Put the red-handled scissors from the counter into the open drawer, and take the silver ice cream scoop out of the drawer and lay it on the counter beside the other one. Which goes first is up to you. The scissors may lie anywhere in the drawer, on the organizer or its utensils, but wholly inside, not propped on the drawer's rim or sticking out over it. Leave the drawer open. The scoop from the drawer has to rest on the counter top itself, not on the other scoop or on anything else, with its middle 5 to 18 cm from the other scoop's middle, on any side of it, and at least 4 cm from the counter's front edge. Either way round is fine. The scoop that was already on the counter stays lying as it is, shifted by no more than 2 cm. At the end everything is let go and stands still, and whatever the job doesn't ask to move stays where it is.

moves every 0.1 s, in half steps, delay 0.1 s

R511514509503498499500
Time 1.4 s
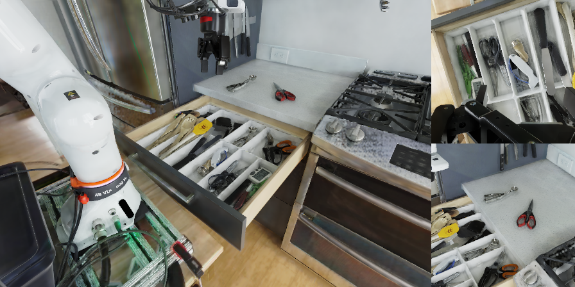C537 R495560416494596474448519583088e417468350

R520526520
R541558540508490497489
R560582557511486496489
R576606571515478496482
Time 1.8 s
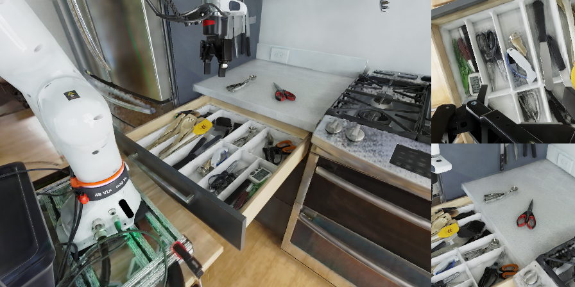C537 R498564420496597477447518583081e420468353

R586618578518472495491
R593624581520468494483
R596624580523466493491
R596622580523466493485
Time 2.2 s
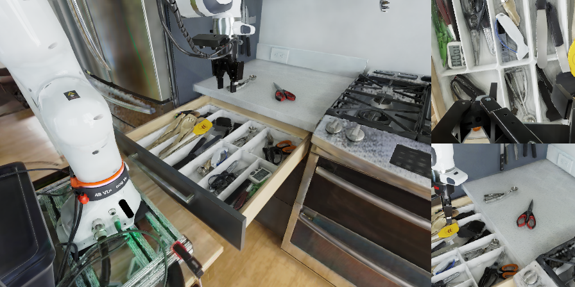C537 R510581432502599487437511577062e431469362

R593622581523466493493
R590624582523466493485
R590628584525466494492
R583630579525468494484
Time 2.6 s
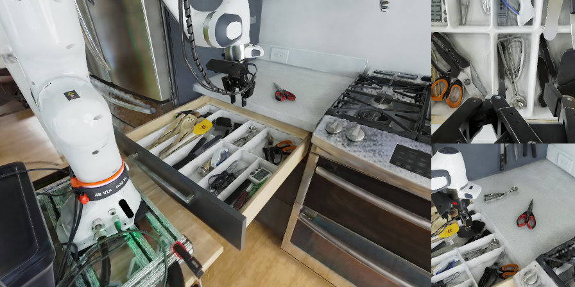C537 R522600444508600500425506566046e445474372

R577634572524470495491
R561622560520474496486
R549608552517478497494
R534580541514484498493
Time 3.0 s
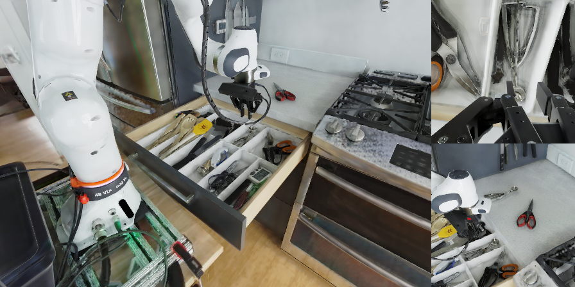C537 R531620452510599512417502555029e458483382

R523556532512488499500
R516528523507492499500
R513508515504496500500
R510498513
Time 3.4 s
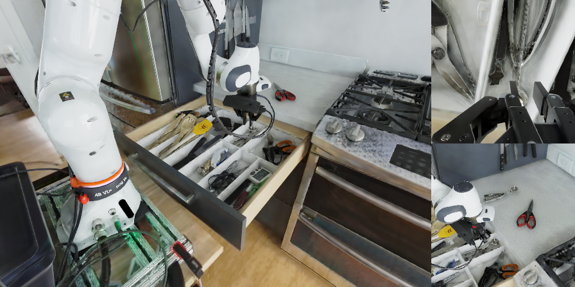C537 R533629456510598516414501551024e466489385

R509494510
R506496507
R504498506
R505498504
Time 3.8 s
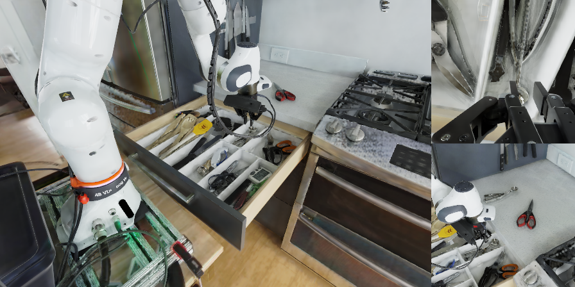C537 R534629456511598517414501550024e466489386

R503500503
hold
hold
hold
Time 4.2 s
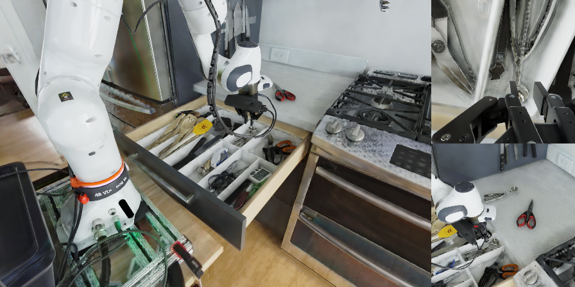C537 R535629457510598518413500550024e467489385

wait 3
R501516503
R504534506
R509558510
R512578516
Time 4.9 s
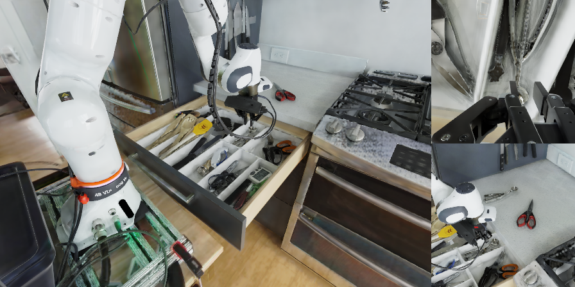C537 R535631457509598518413499550025e468491386

R512576518
R512568516
R512554516
R512542516
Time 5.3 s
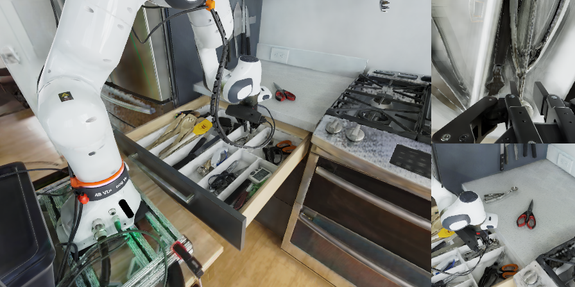C537 R535640458508598518414498551025e473497389

R511534514500498496500
R510532511499498493500
R509522509499498493500
R506514505498498495500
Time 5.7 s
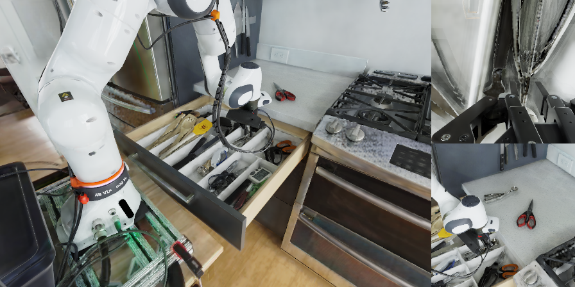C537 R536647460508598519414497551025e476501392

R508506501498498495500
R509500500498498495500
R507500499498498495500
R505500498498498495500
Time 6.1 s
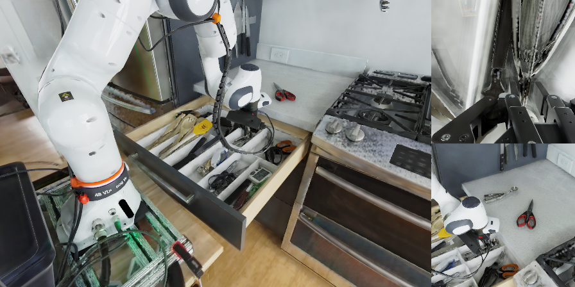C537 R536648461508598519414497551025e476503392

R503500497498498495476
R503502499497498497476
R499502497499500497478
R499500497498500499489
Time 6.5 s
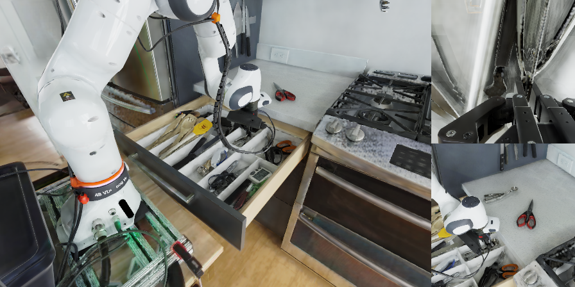C537 R537648461510598519413500549009e476503393

R499502497500502500494
R499500497500502500494
R499500497499502502494
hold
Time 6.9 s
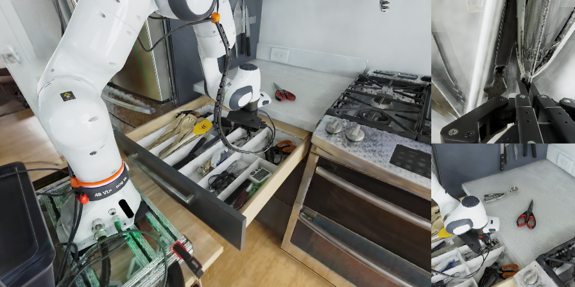C537 R537648461511598518413500549006e475503393

hold
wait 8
R498480499
R498458499
R492424492
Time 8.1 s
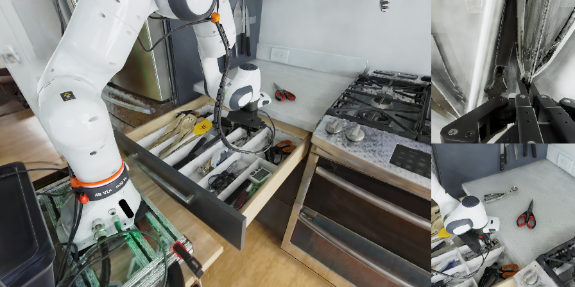C537 R537648461510598518413500550006e475502393

R490394489
R464382462
R436384437
R423378428
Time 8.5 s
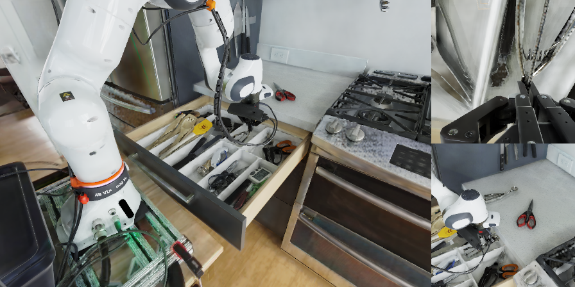C537 R537638459510598518413500550006e471496389

R423368428
R439340451503500499494
R454314471505500498494
R470310498508498497494
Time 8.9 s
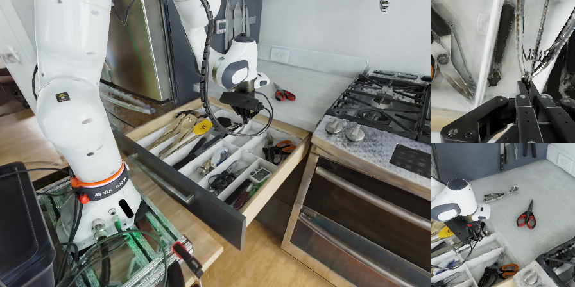C537 R530624452510598517414500550006e462484381

R481314518509496495494
R502356555509494495494
R520396588511494496494
R545444630512496499494
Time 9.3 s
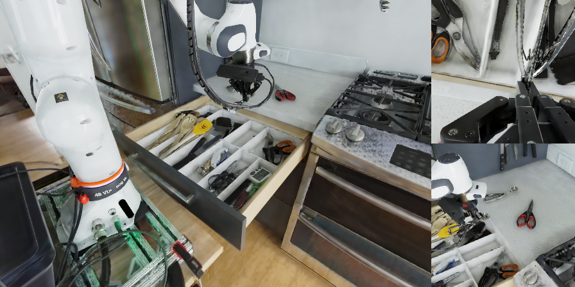C537 R529596454513597519414502550006e448475373

R562480659511498500494
R577504681509498500494
R585516693509498500494
R589518698509498500494
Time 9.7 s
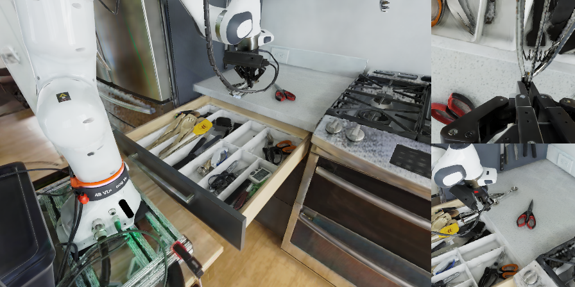C537 R536590473515596523413501549006e454480379

R594516697507498499494
R593516688507498499494
R590520680505498498494
R576538648
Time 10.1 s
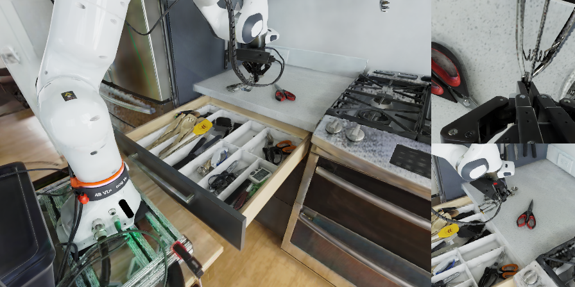C537 R547593497515596526413500549006e467494392

R563556618
R546562584
R533558559
R521544542
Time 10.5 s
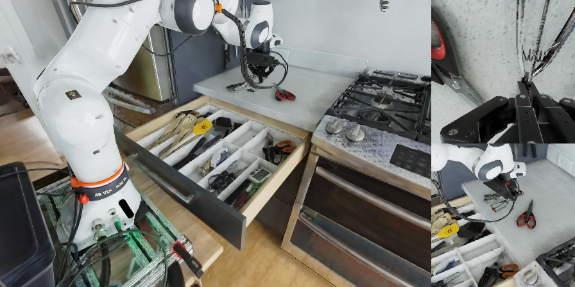C537 R555602511514595526413500548006e474511402

R514530533
R507510527
R504498526
R503494523
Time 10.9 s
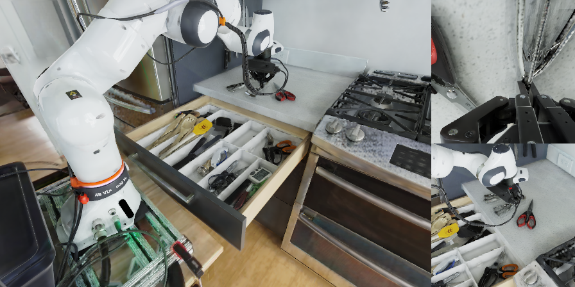C537 R557608513514595526413499549006e476517405

R501494522
R500494520
R499494517
R499496513
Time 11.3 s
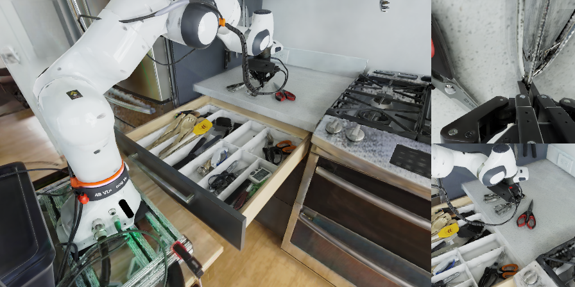C537 R557608514515595527412500548006e476518405

R501498507
hold
hold
hold
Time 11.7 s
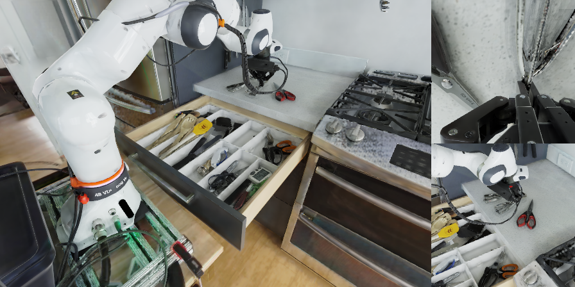C537 R557607516516595527412501548006e476519406

hold
hold
hold
hold
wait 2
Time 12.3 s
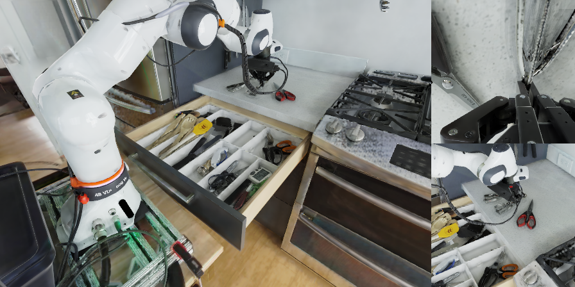C537 R557608516516595527412501548006e476519406

hold
hold
R499498497500500500524
R499498497500500500524
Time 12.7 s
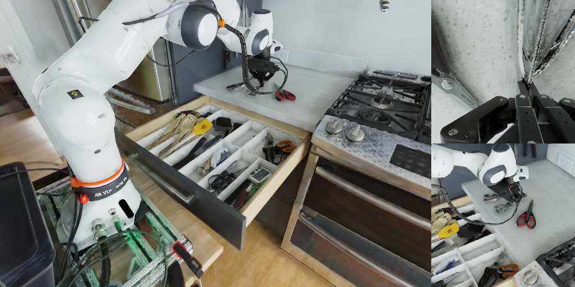C537 R557608516515595527413500548007e476519406

R499498497500500500523
R499498497500500500513
R498478495
R495456491
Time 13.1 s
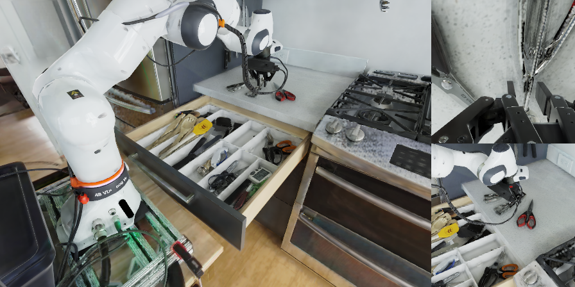C537 R557607516515595527413500548030e476519406

R500424480
R502400466
R521416439504480500514
R539440419511458500514
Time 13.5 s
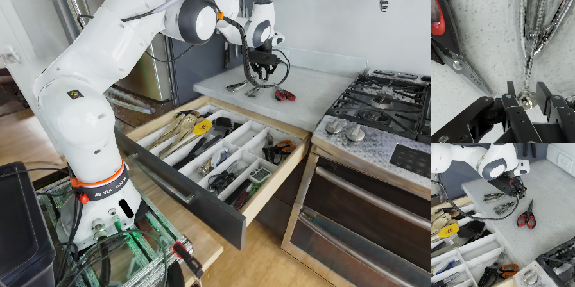C537 R559597515517594530412501548031e476515404

R553476401516440498525
R565500398521430496515
R565512409522432495523
R561514422525436494515
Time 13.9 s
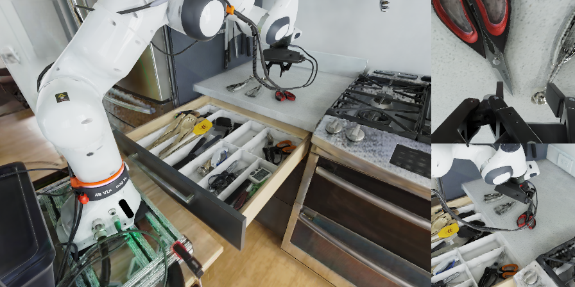C537 R570591502508591540403498523055e481510393

R543512449520450496515
R527512468514464498509
R510506491509478500500
R500500509506486501500
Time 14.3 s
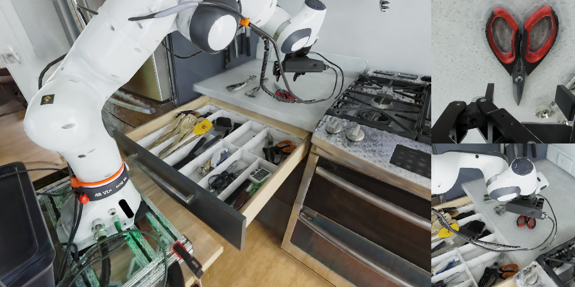C537 R578593490501588548400500501073e488512383

R494496513504490502500
R495496511504492502500
R499498506502494501500
R500500504
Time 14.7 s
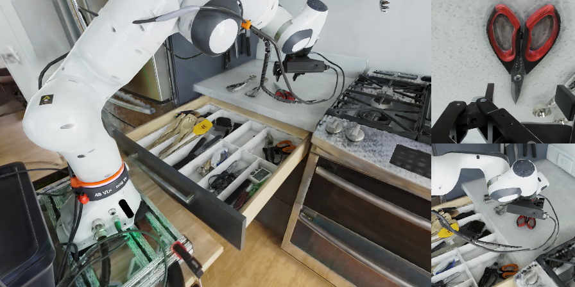C537 R578593491499587549400500497073e489513383

hold
hold
hold
hold
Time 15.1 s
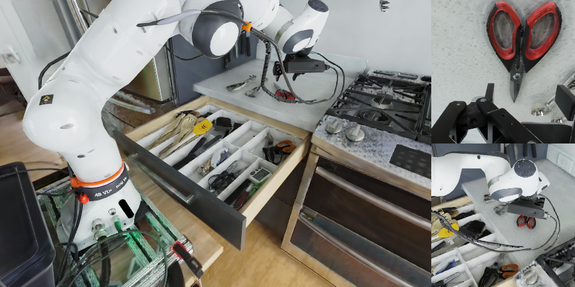C537 R577593492498587550400500496073e489514383

hold
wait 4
R498520510496502500500
R495538520494504499500
R495562535492504499500
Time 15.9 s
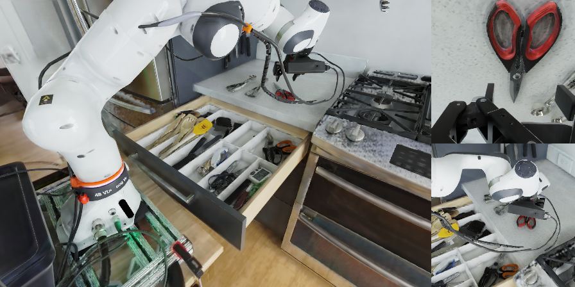C537 R578593492497587550400499495073e490514383

R499580546492506499500
R506576544493506497500
R513564539495508496500
R519548530496508494500
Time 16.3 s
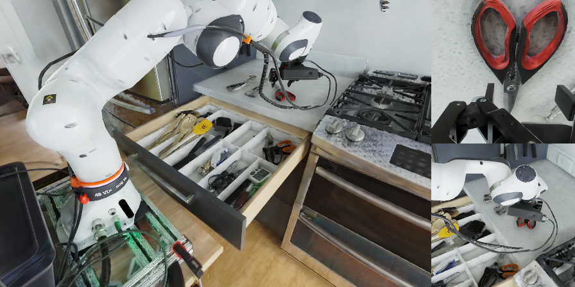C537 R574603497495588548400497494073e491521387

R522536525498508495500
R522522519499508493500
R518514513496508494500
R516508509496508494500
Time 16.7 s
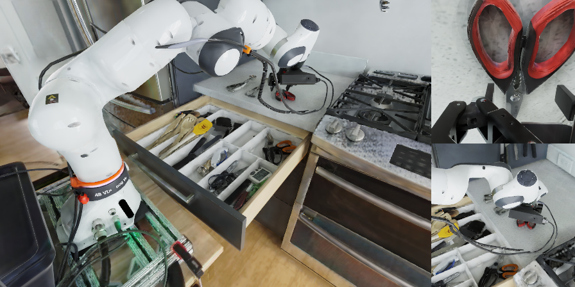C537 R575608500494587548400497494073e491526390

R515504507496508494500
R513504506496508494500
R513504506496506494500
R510504507496506494460
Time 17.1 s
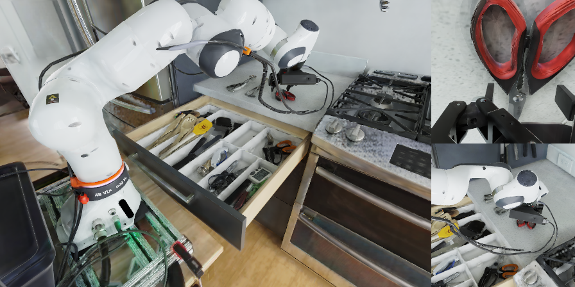C537 R576609500496588548400498495073e491527391

R508504506498504495460
R505504502499502497460
R504502500501502498460
R503502497500500500460
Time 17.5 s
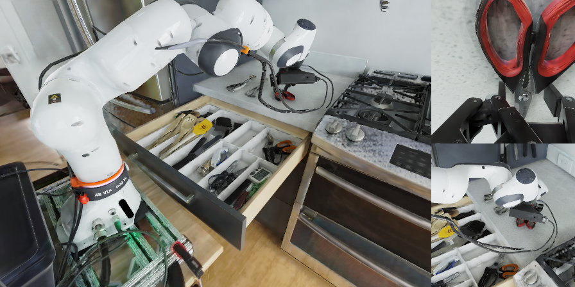C537 R576609501499589547400500497048e491527392

R502502496500500500460
R500502496500500500460
R499504497500500500460
R499504497
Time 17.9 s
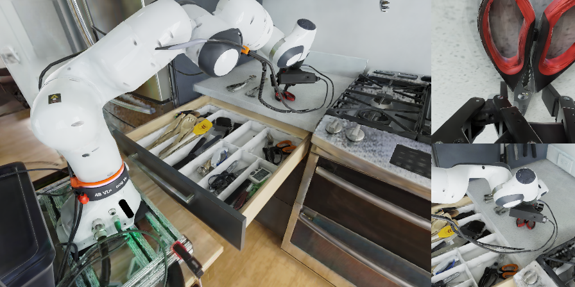C537 R577609501499588547400500498045e491528392

R499504497
R499504497
R499504497
R497504497
R497504497
R497504497
R497504497
R497504497
R495484496
R495462496
R488428484
R479394473
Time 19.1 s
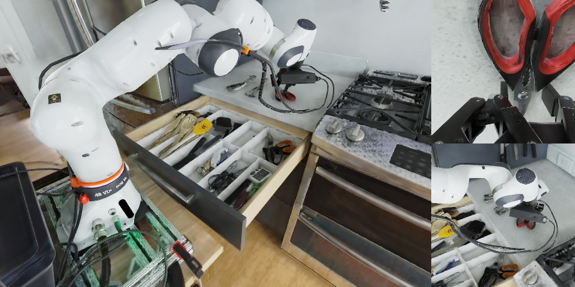C537 R578608501500588547400501498043e490526391

R457390439498500504460
R434400412498502504468
R409428376496506505474
R389454352493508506485
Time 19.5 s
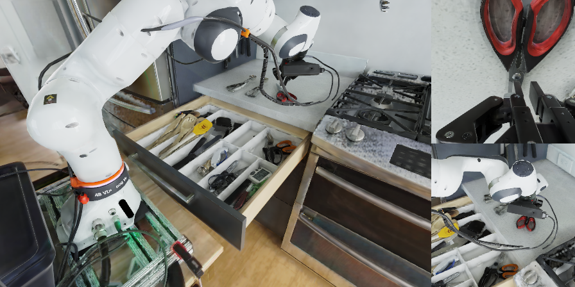C537 R577597494501588547400502499010e488515385

R372472336491510505495
R356490326489508506500
R349500323489508506500
R351502324488510503500
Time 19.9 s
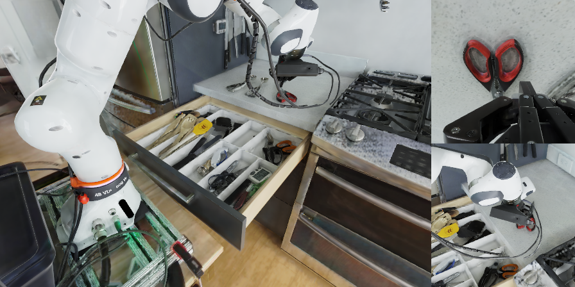C537 R566593473503589545400500506000e479495372

R364490328489510500500
R375478333491510496500
R387490346494508495500
R399506358494508495500
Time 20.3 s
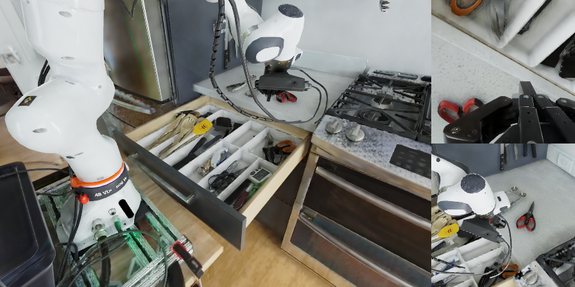C537 R549597448503591540401497513000e464480364

R418538393494504493500
R439564427497500492500
R462584468501496494500
R480596495503496497500
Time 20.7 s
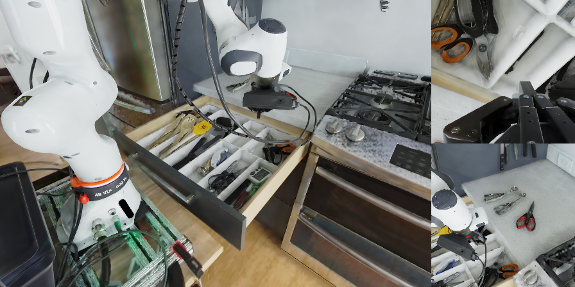C537 R538606429506593536401499517000e455475362

R497600516505496498500
R507604529507496499500
R511588535507494499500
R513574534507494499500
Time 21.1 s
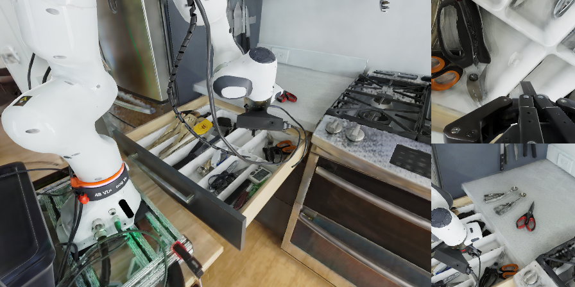C537 R534623425506593535402500518000e464480361

R519552535506494496500
R526536536506494496500
R527526534506494496500
R527520534504496495500
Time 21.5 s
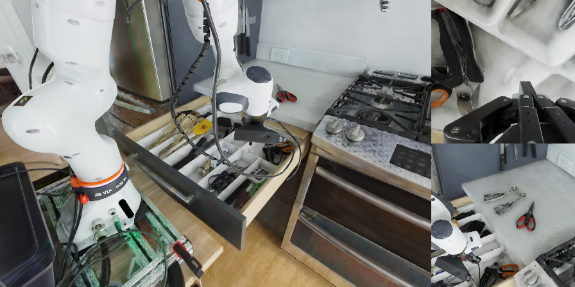C537 R533634426505593536402499517000e474486361

R527510532504496495500
R526500531503494497500
R525492528503494497500
R525488528503494497500
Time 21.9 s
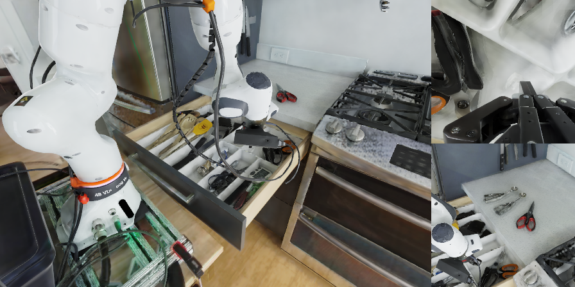C537 R533637426506593536402499518000e477489361

R523486528503494497500
R521486527503494497500
R515490524
R508494517
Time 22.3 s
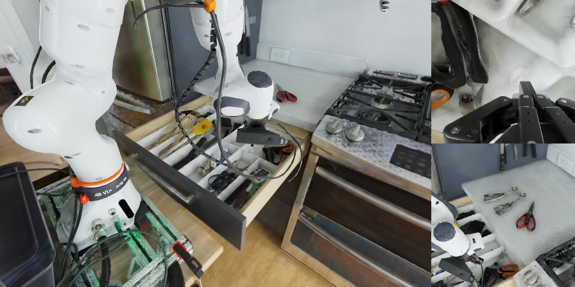C537 R535636428507593537401501516000e477489361

R503498508
hold
hold
hold
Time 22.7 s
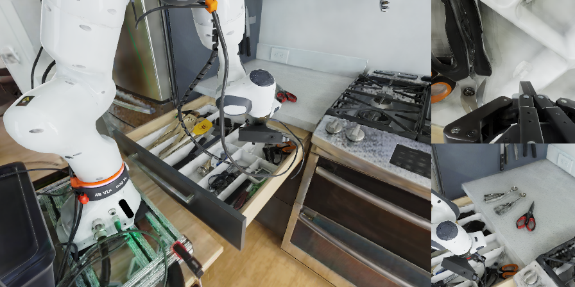C537 R536636430506592538401501515000e478490362

hold
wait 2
R499476502
R501454503
R504406506498498499514
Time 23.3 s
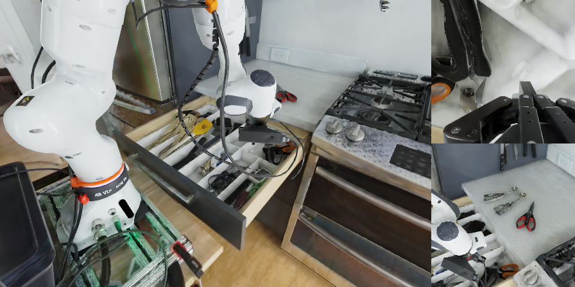C537 R536635430506592538401500515000e477489362

R506362507496496500506
R508322508492496499509
R506302505490496498500
R519308517486494498510
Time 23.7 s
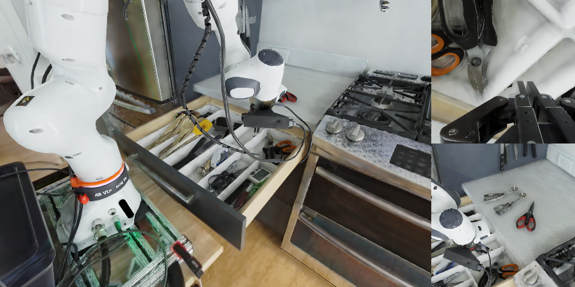C537 R539619433503592539401499510009e467482362

R531322529483492499506
R561368560483492499511
R587410589485492500506
R610464612488492503510
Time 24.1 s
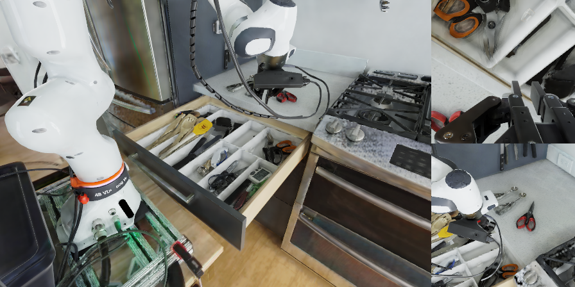C537 R543594438503594533400501504019e453475364

R627504629491494505505
R638530638495496506509
R643542641495496506500
R631540629495498506506
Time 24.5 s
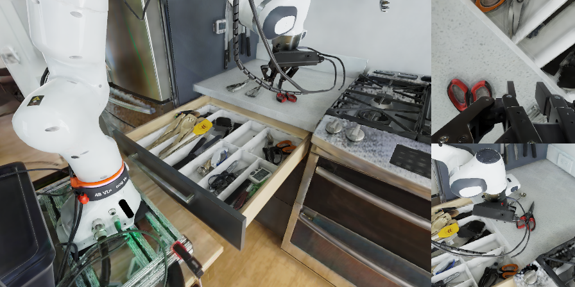C537 R559587456501597526400502496032e468485370

R621532617
R595524591
R576516569
R553510543
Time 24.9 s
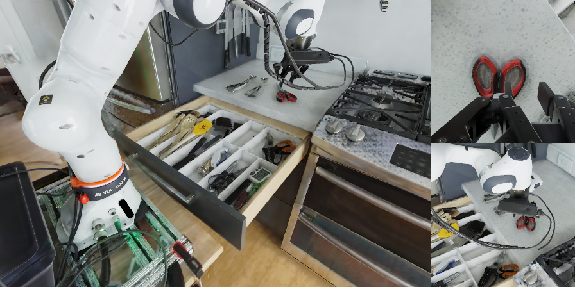C537 R573591471498597524400500493036e483502380

R537506525
R524504515
R516502509
R513502506
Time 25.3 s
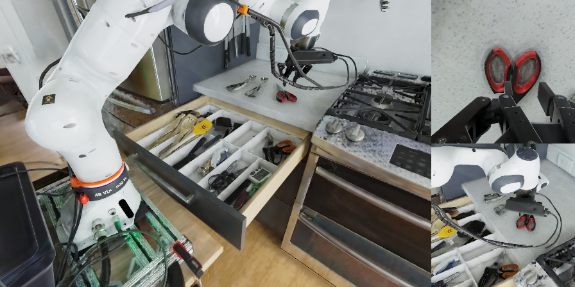C537 R577591475498597525400499493036e487509383

R508504506
R505506504
R502504501
hold
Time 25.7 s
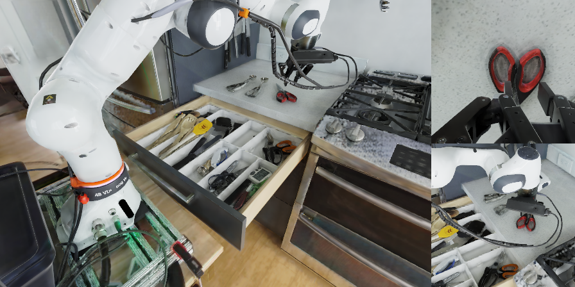C537 R579592476499597524400500496036e487511384

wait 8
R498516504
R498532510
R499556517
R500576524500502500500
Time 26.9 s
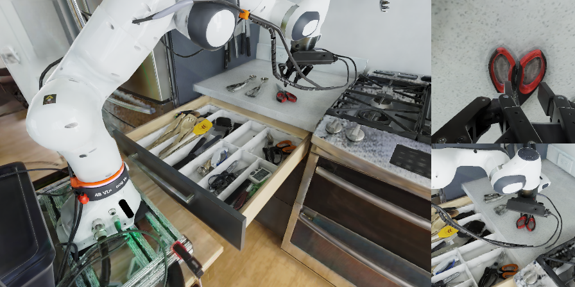C537 R579592476498597524400499496036e487511384

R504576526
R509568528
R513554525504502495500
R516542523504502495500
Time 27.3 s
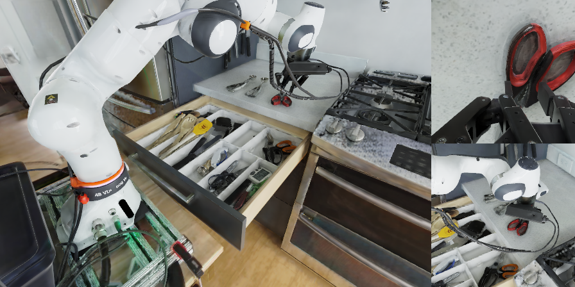C537 R577604478496597522400497496036e489516386

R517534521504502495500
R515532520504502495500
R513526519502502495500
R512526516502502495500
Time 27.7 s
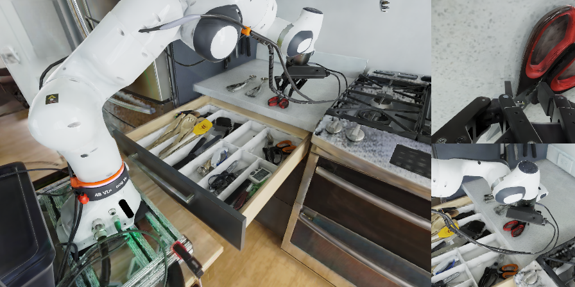C537 R577607479497597523400498496036e489518387

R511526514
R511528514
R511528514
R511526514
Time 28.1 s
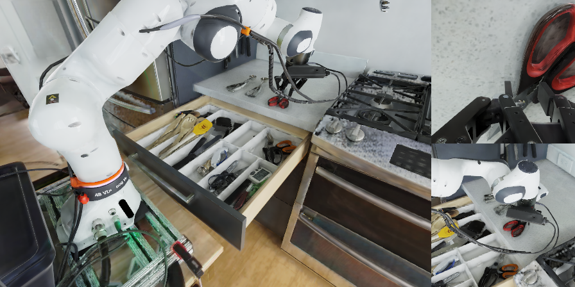C537 R577607479498597523400499496036e489518388

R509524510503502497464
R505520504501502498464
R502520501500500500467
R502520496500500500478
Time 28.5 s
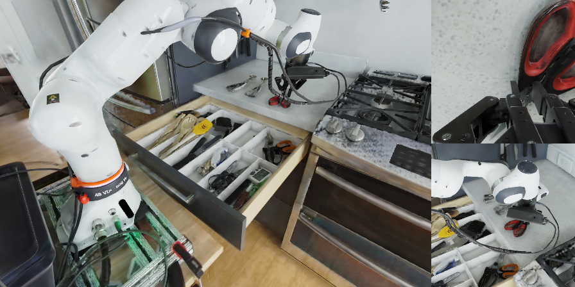C537 R578607481500597524400500497021e489519388

R501516494499500502482
R501516494499500502482
R501516494499500502482
R501516494
R501516494
R501516494
R501516494
R501516494
R501516494
R501516494
R499516493
R499516493
R499516493
R499498493499500502514
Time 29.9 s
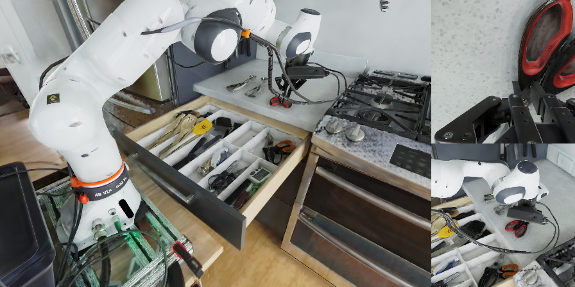C537 R579607481500597524400501497019e489519389

R499480493
R495464496497510501524
R490446498497522503516
R484438502495540502526
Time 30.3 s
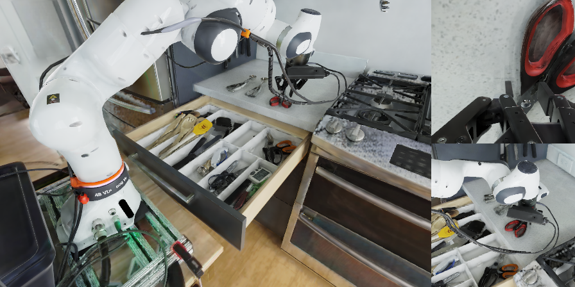C537 R579607481500597524400500500039e489519389

R478432501490556502518
R475434498490556502532
R472438494490552502521
R474452484492534503513
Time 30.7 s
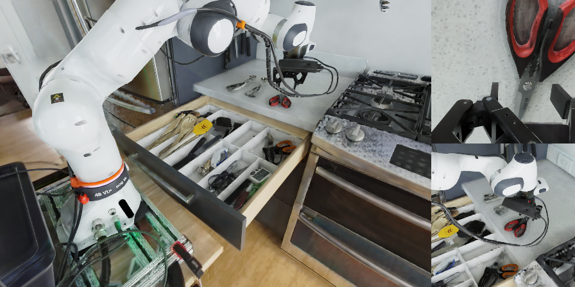C537 R578601485505597522403500525068e486517391

R480464476492520503500
R484474473495510502500
R484478471495504502500
R483478475497502503500
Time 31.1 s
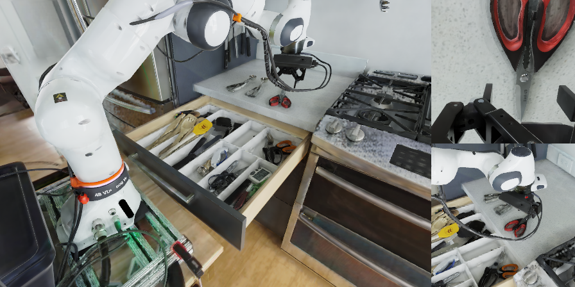C537 R577599485508598520407500536076e484514393

R482476477
R482478481
R485484485
R488492488
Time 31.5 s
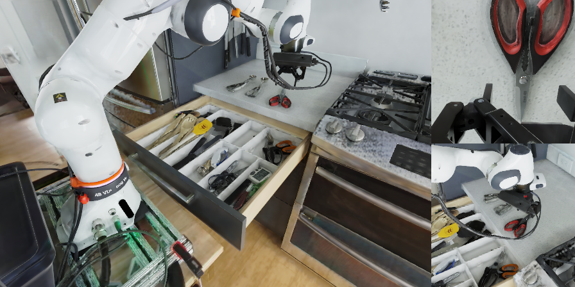C537 R577597483508598518407501537076e483512392

R492500494
R496504500
R498504505
R499502506
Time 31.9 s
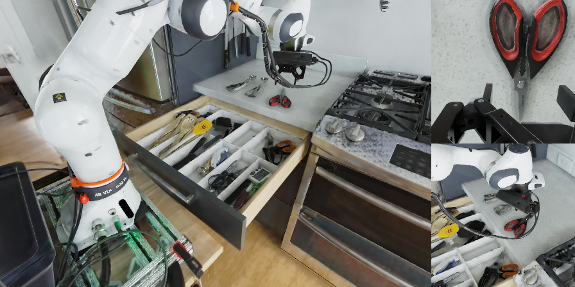C537 R575596481508598517407501537076e483509391

R500500509
R500500509
R500500509
R501500507
R504500506
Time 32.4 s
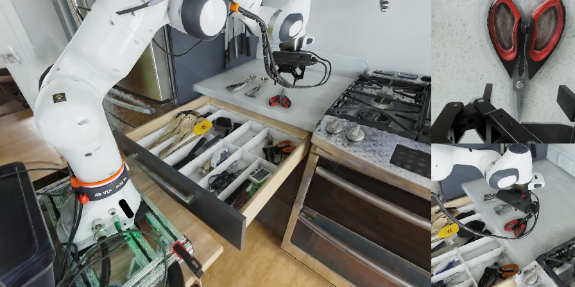C537 R575596482507598517407500537076e483509391

R505500504
R505502504
R505502504
R505502504
R503502503
R504502502
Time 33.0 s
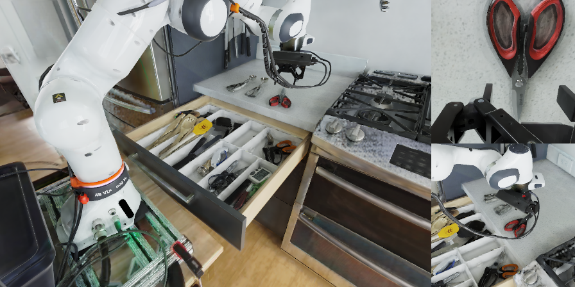C537 R575596482507598518407500537076e483510391

hold
hold
hold
hold
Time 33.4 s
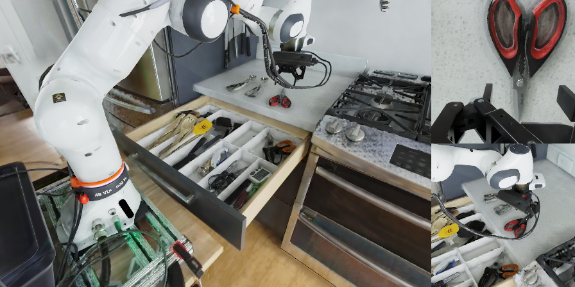C537 R575596482507598518407500537076e483510391

hold
R496518500498496499500
R492536503
R493554506498496499500
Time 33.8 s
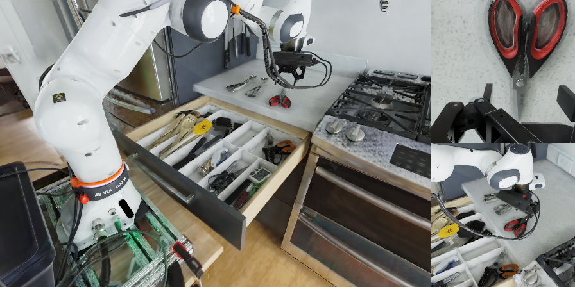C537 R575597482506598518407499536076e483511391

R496566509
R501562512
R507552514
R511540514501498494500
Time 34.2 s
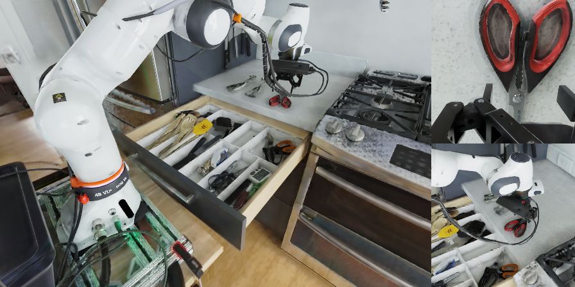C537 R573606482503598517406497535076e485514392

R514532513501498492500
R515520511501500492500
R515510511501500492500
R513504510501500492500
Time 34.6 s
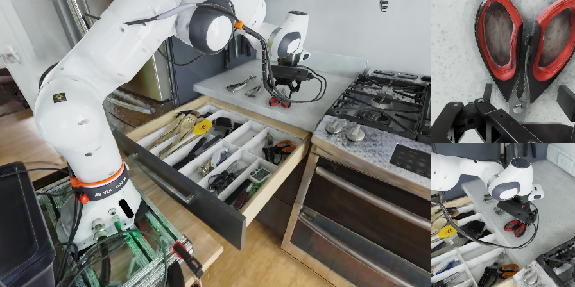C537 R573610483503598518406496534076e486517393

R513500510501500492500
R511500509500500491500
R511502509500500491500
R508504506499500493460
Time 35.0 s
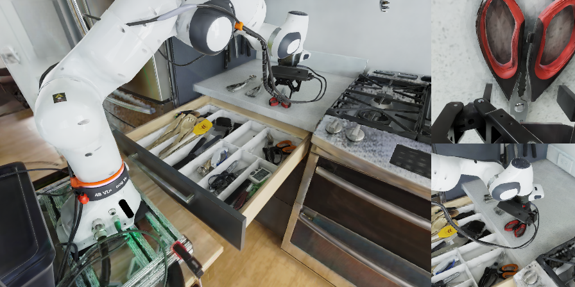C537 R574610484504598518406497534076e486517393

R509504500498500495460
R509504495497500497460
R507502494497502497460
R504500495499502497460
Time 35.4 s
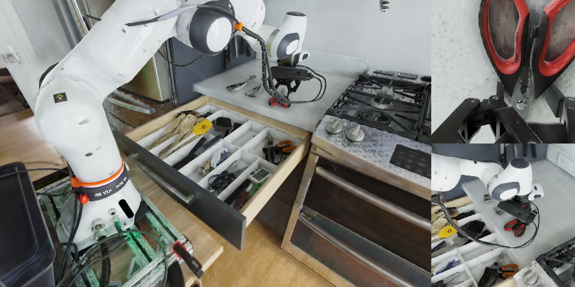C537 R574611485505598518406499533053e486517393

R499500497500502500460
R497502497500502500460
R497502497500502500460
R497502497
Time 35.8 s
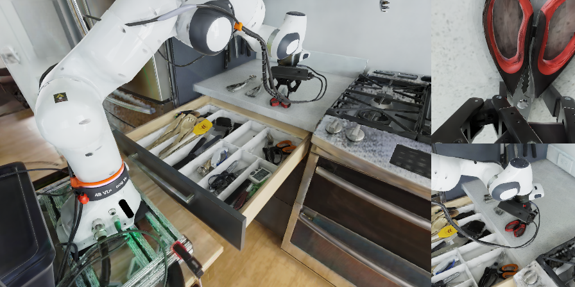C537 R575610485507598518406500533047e485517393

R497502497
R496502498
R495502498
R495502498
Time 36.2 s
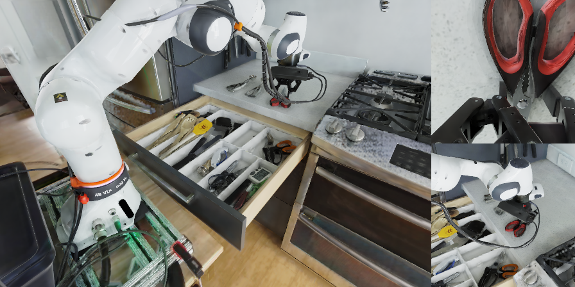C537 R576610485507598518406500534047e485517393

R495502496
R495502496
R495502496
R495502496
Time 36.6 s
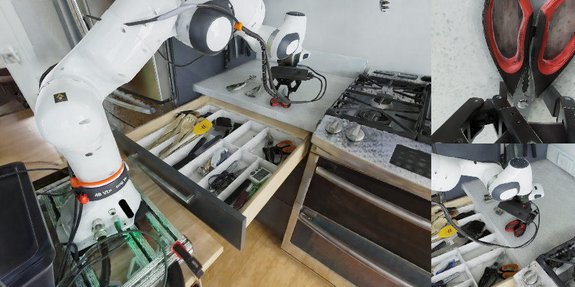C537 R576610485507598519406500534047e485517393

R494482495
R492460492
R493432490
R496404489
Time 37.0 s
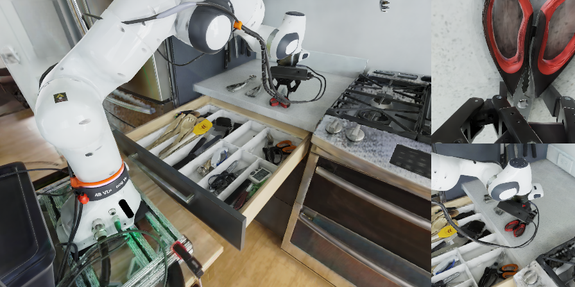C537 R575610485507598518406500534047e485516393

R496402489
R492410488
R491438490
R492460492499500506490
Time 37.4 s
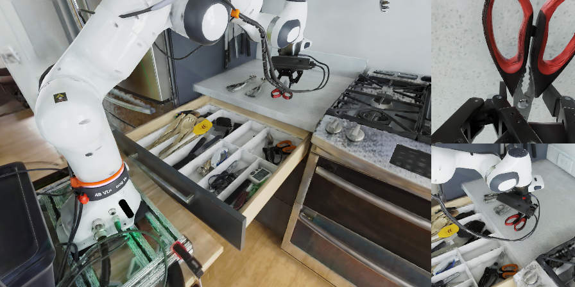C537 R575599484509598518406502534047e483512392

R492476494499500506490
R495480496499500506490
R496480498
R496478498
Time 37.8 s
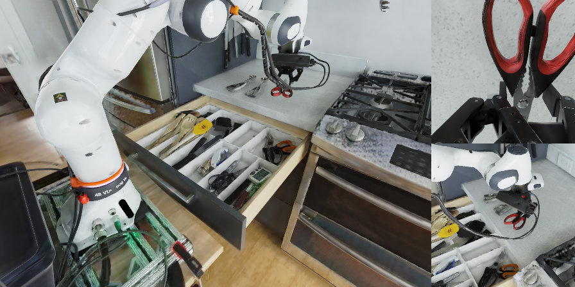C537 R575598483508598517406502534047e483511392

R499476502
R500480504
R499486506
R499496508
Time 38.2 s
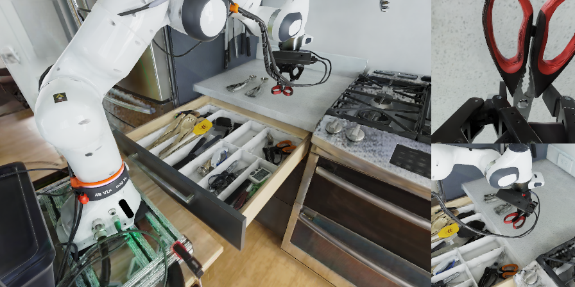C537 R575596482507598516406501534047e482510391

R498502505
R500504504
R500506504
R501506503
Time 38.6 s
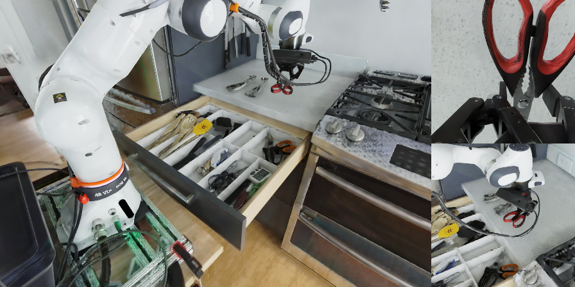C537 R574595483506598517406500535047e482510391

R501506503
R503506503
R504504502
R504502502
R504500502
R503498503
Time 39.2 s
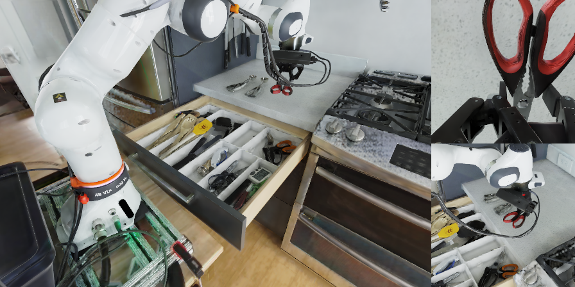C537 R574596483506598517406500535047e483510391

R503498503
hold
hold
hold
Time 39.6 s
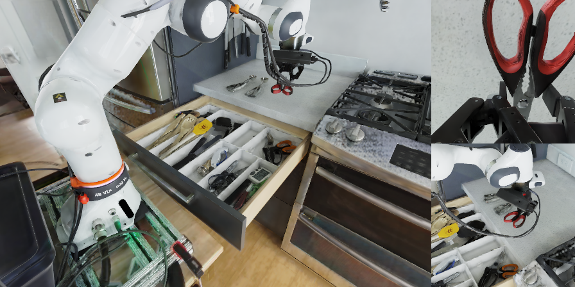C537 R574595483506598517406500534047e483510391

hold
R487500481
R474498464500498500490
R445496423500492500490
R418490385498488499490
R392484349496484498490
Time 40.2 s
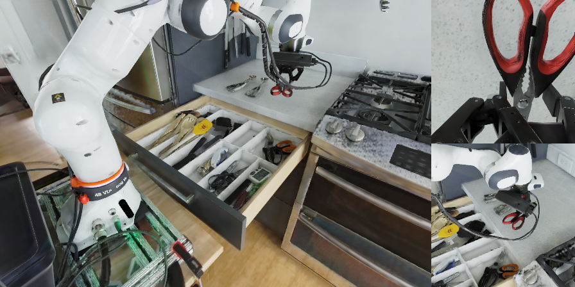C537 R573597480505598519405499532047e482507388

R372480325495482498490
R358480312493480497490
R351482304494480495490
R354500308494480495490
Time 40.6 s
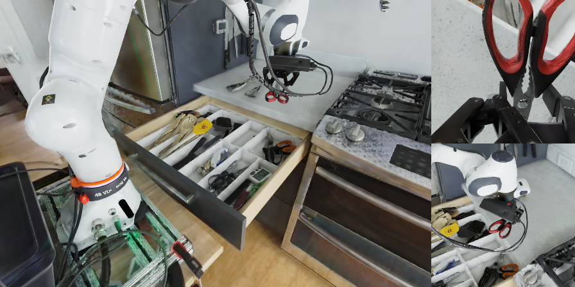C537 R560595461501598519402497522047e473490377

R358516312492482492490
R381552340492488492490
R401580368495494491490
R431606410497498492490
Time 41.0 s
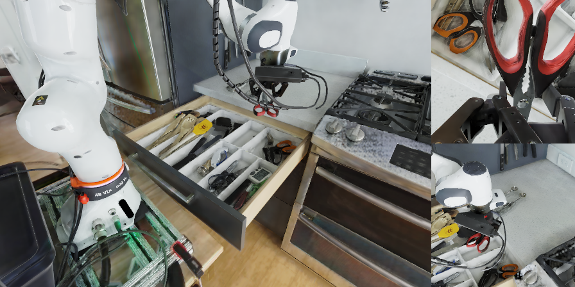C537 R544598439499598517401497512047e459478368

R454622440498500495490
R475628463
R491632476
R500616480498500495490
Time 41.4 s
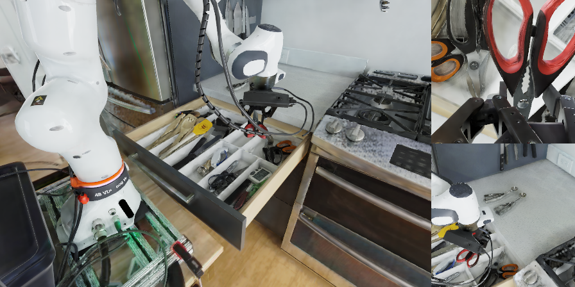C537 R536616432500598517401498512047e461479368

R503600484496500494490
R503576488496500494490
R505556494497500492490
R507540494497502492490
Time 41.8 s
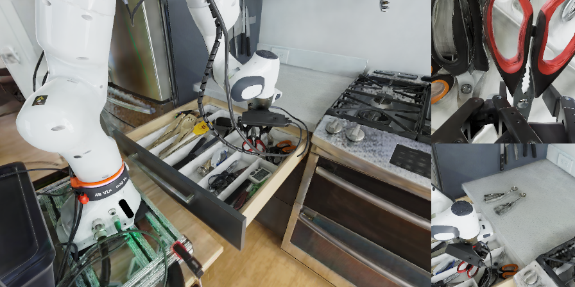C537 R536631430499598518401497511047e471486370

R507534494496502494490
R508522492496502494490
R508512492496502494490
R508504492496502494490
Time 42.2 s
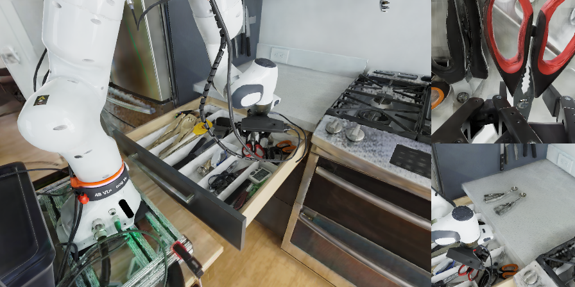C537 R536637430499598518401498511047e474489371

R506500492496504494490
R506498492496504494490
R501498492498502495490
R498498495
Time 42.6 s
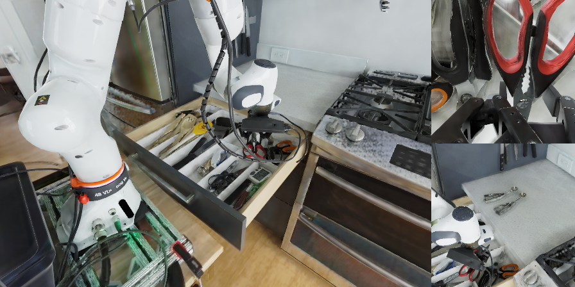C537 R537637430501599517401499511047e474489372

R494498493
R494498493
R494498493
R495496496
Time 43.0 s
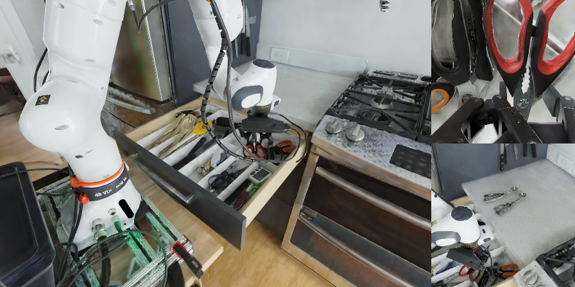C537 R537637430502599517401500512047e474489372

R497494497
R496494498
R498494499
R498494499
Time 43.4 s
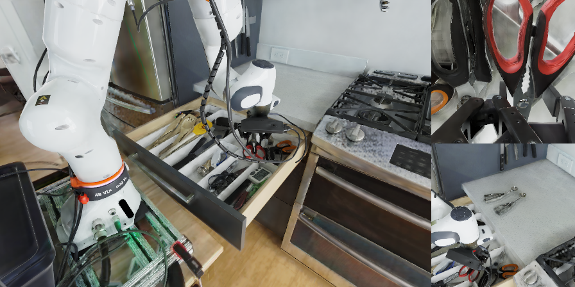C537 R537637430503599517401501512047e474489372

hold
hold
hold
R499502502499500502520
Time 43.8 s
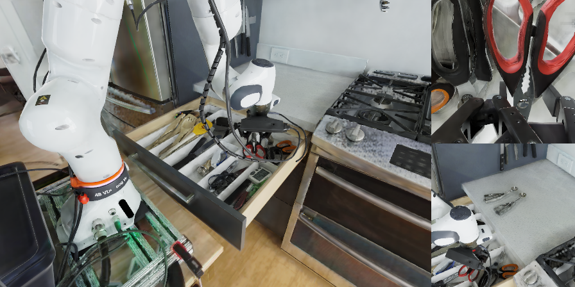C537 R537637429503599517401501511047e473488372

R499502502499500502520
R499502502499500502520
R499502502499500502513
R499484502
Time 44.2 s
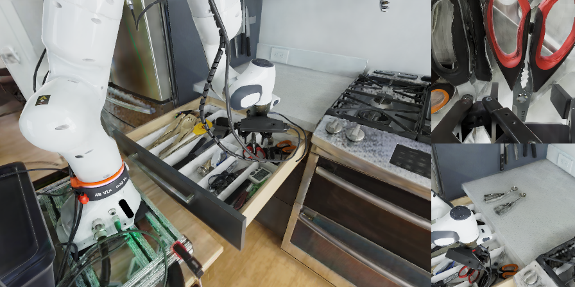C537 R536636429503599517401501512065e473488372

R500466500
R496426498499500502505
R493392497501500503505
R488364492501502503514
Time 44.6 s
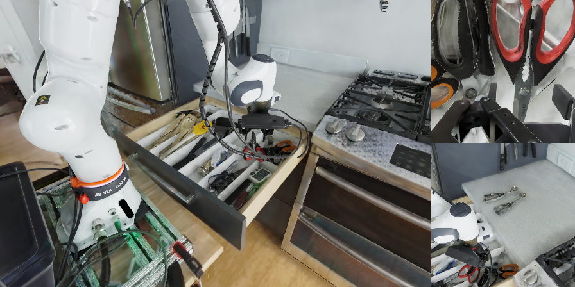C537 R537632430504599516401502511069e470486371

R482352486503502503510
R478366481502500505514
R476384480502498505505
R480418482503496503507
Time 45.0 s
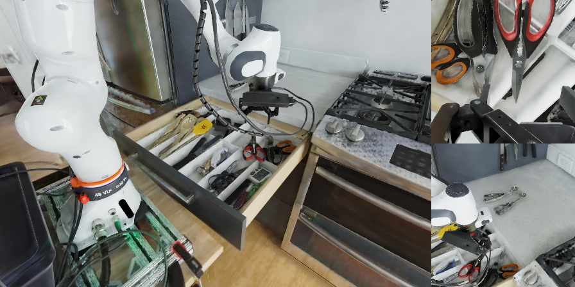C537 R537611430504599516401502514084e458477367

R482446487503496503500
R484474491503494503500
R487492494503494503500
R490500498505496504500
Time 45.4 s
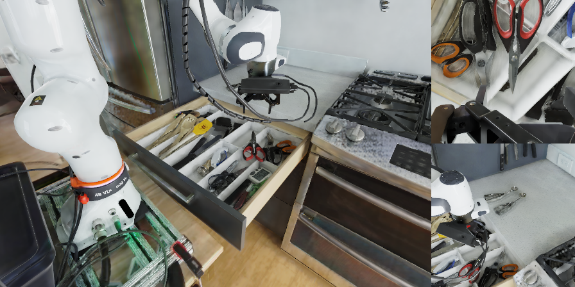C537 R536602428504599516401502514088e449473365

R492502499504496506500
R496502500505496504500
R496500500505496504500
R497500501503496503500
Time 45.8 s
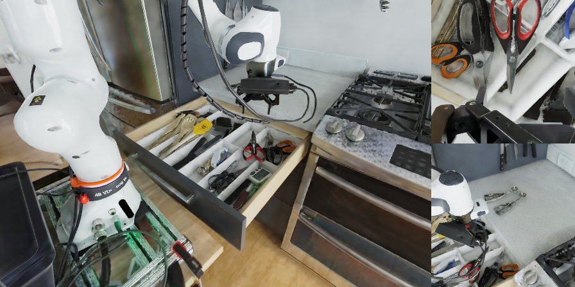C537 R535602428503599516401501513088e449473365

hold
hold
hold
hold
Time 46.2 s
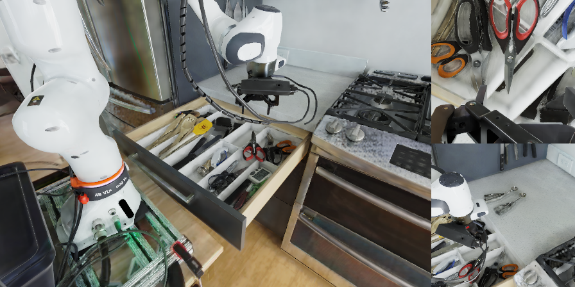C537 R535602427502599517401500512088e449473365

hold
hold
hold
hold
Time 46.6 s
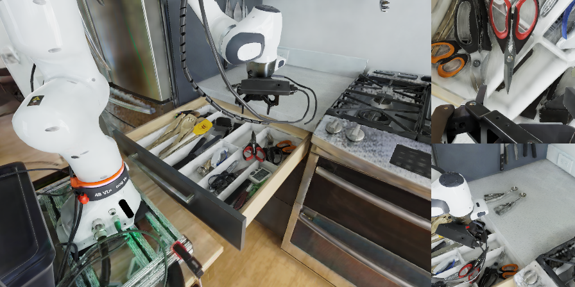C537 R534602428502599517401500512088e449473365

hold
hold
hold
hold
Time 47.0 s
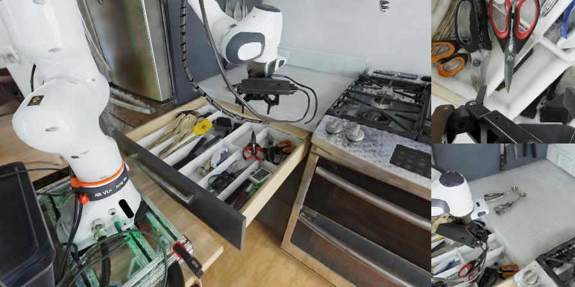C537 R535601428502599517401500512088e449473365

hold
hold
hold
hold
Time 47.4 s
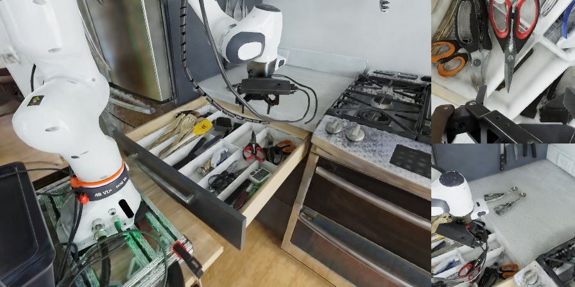C537 R535601428502599517401500512088e449473365

done
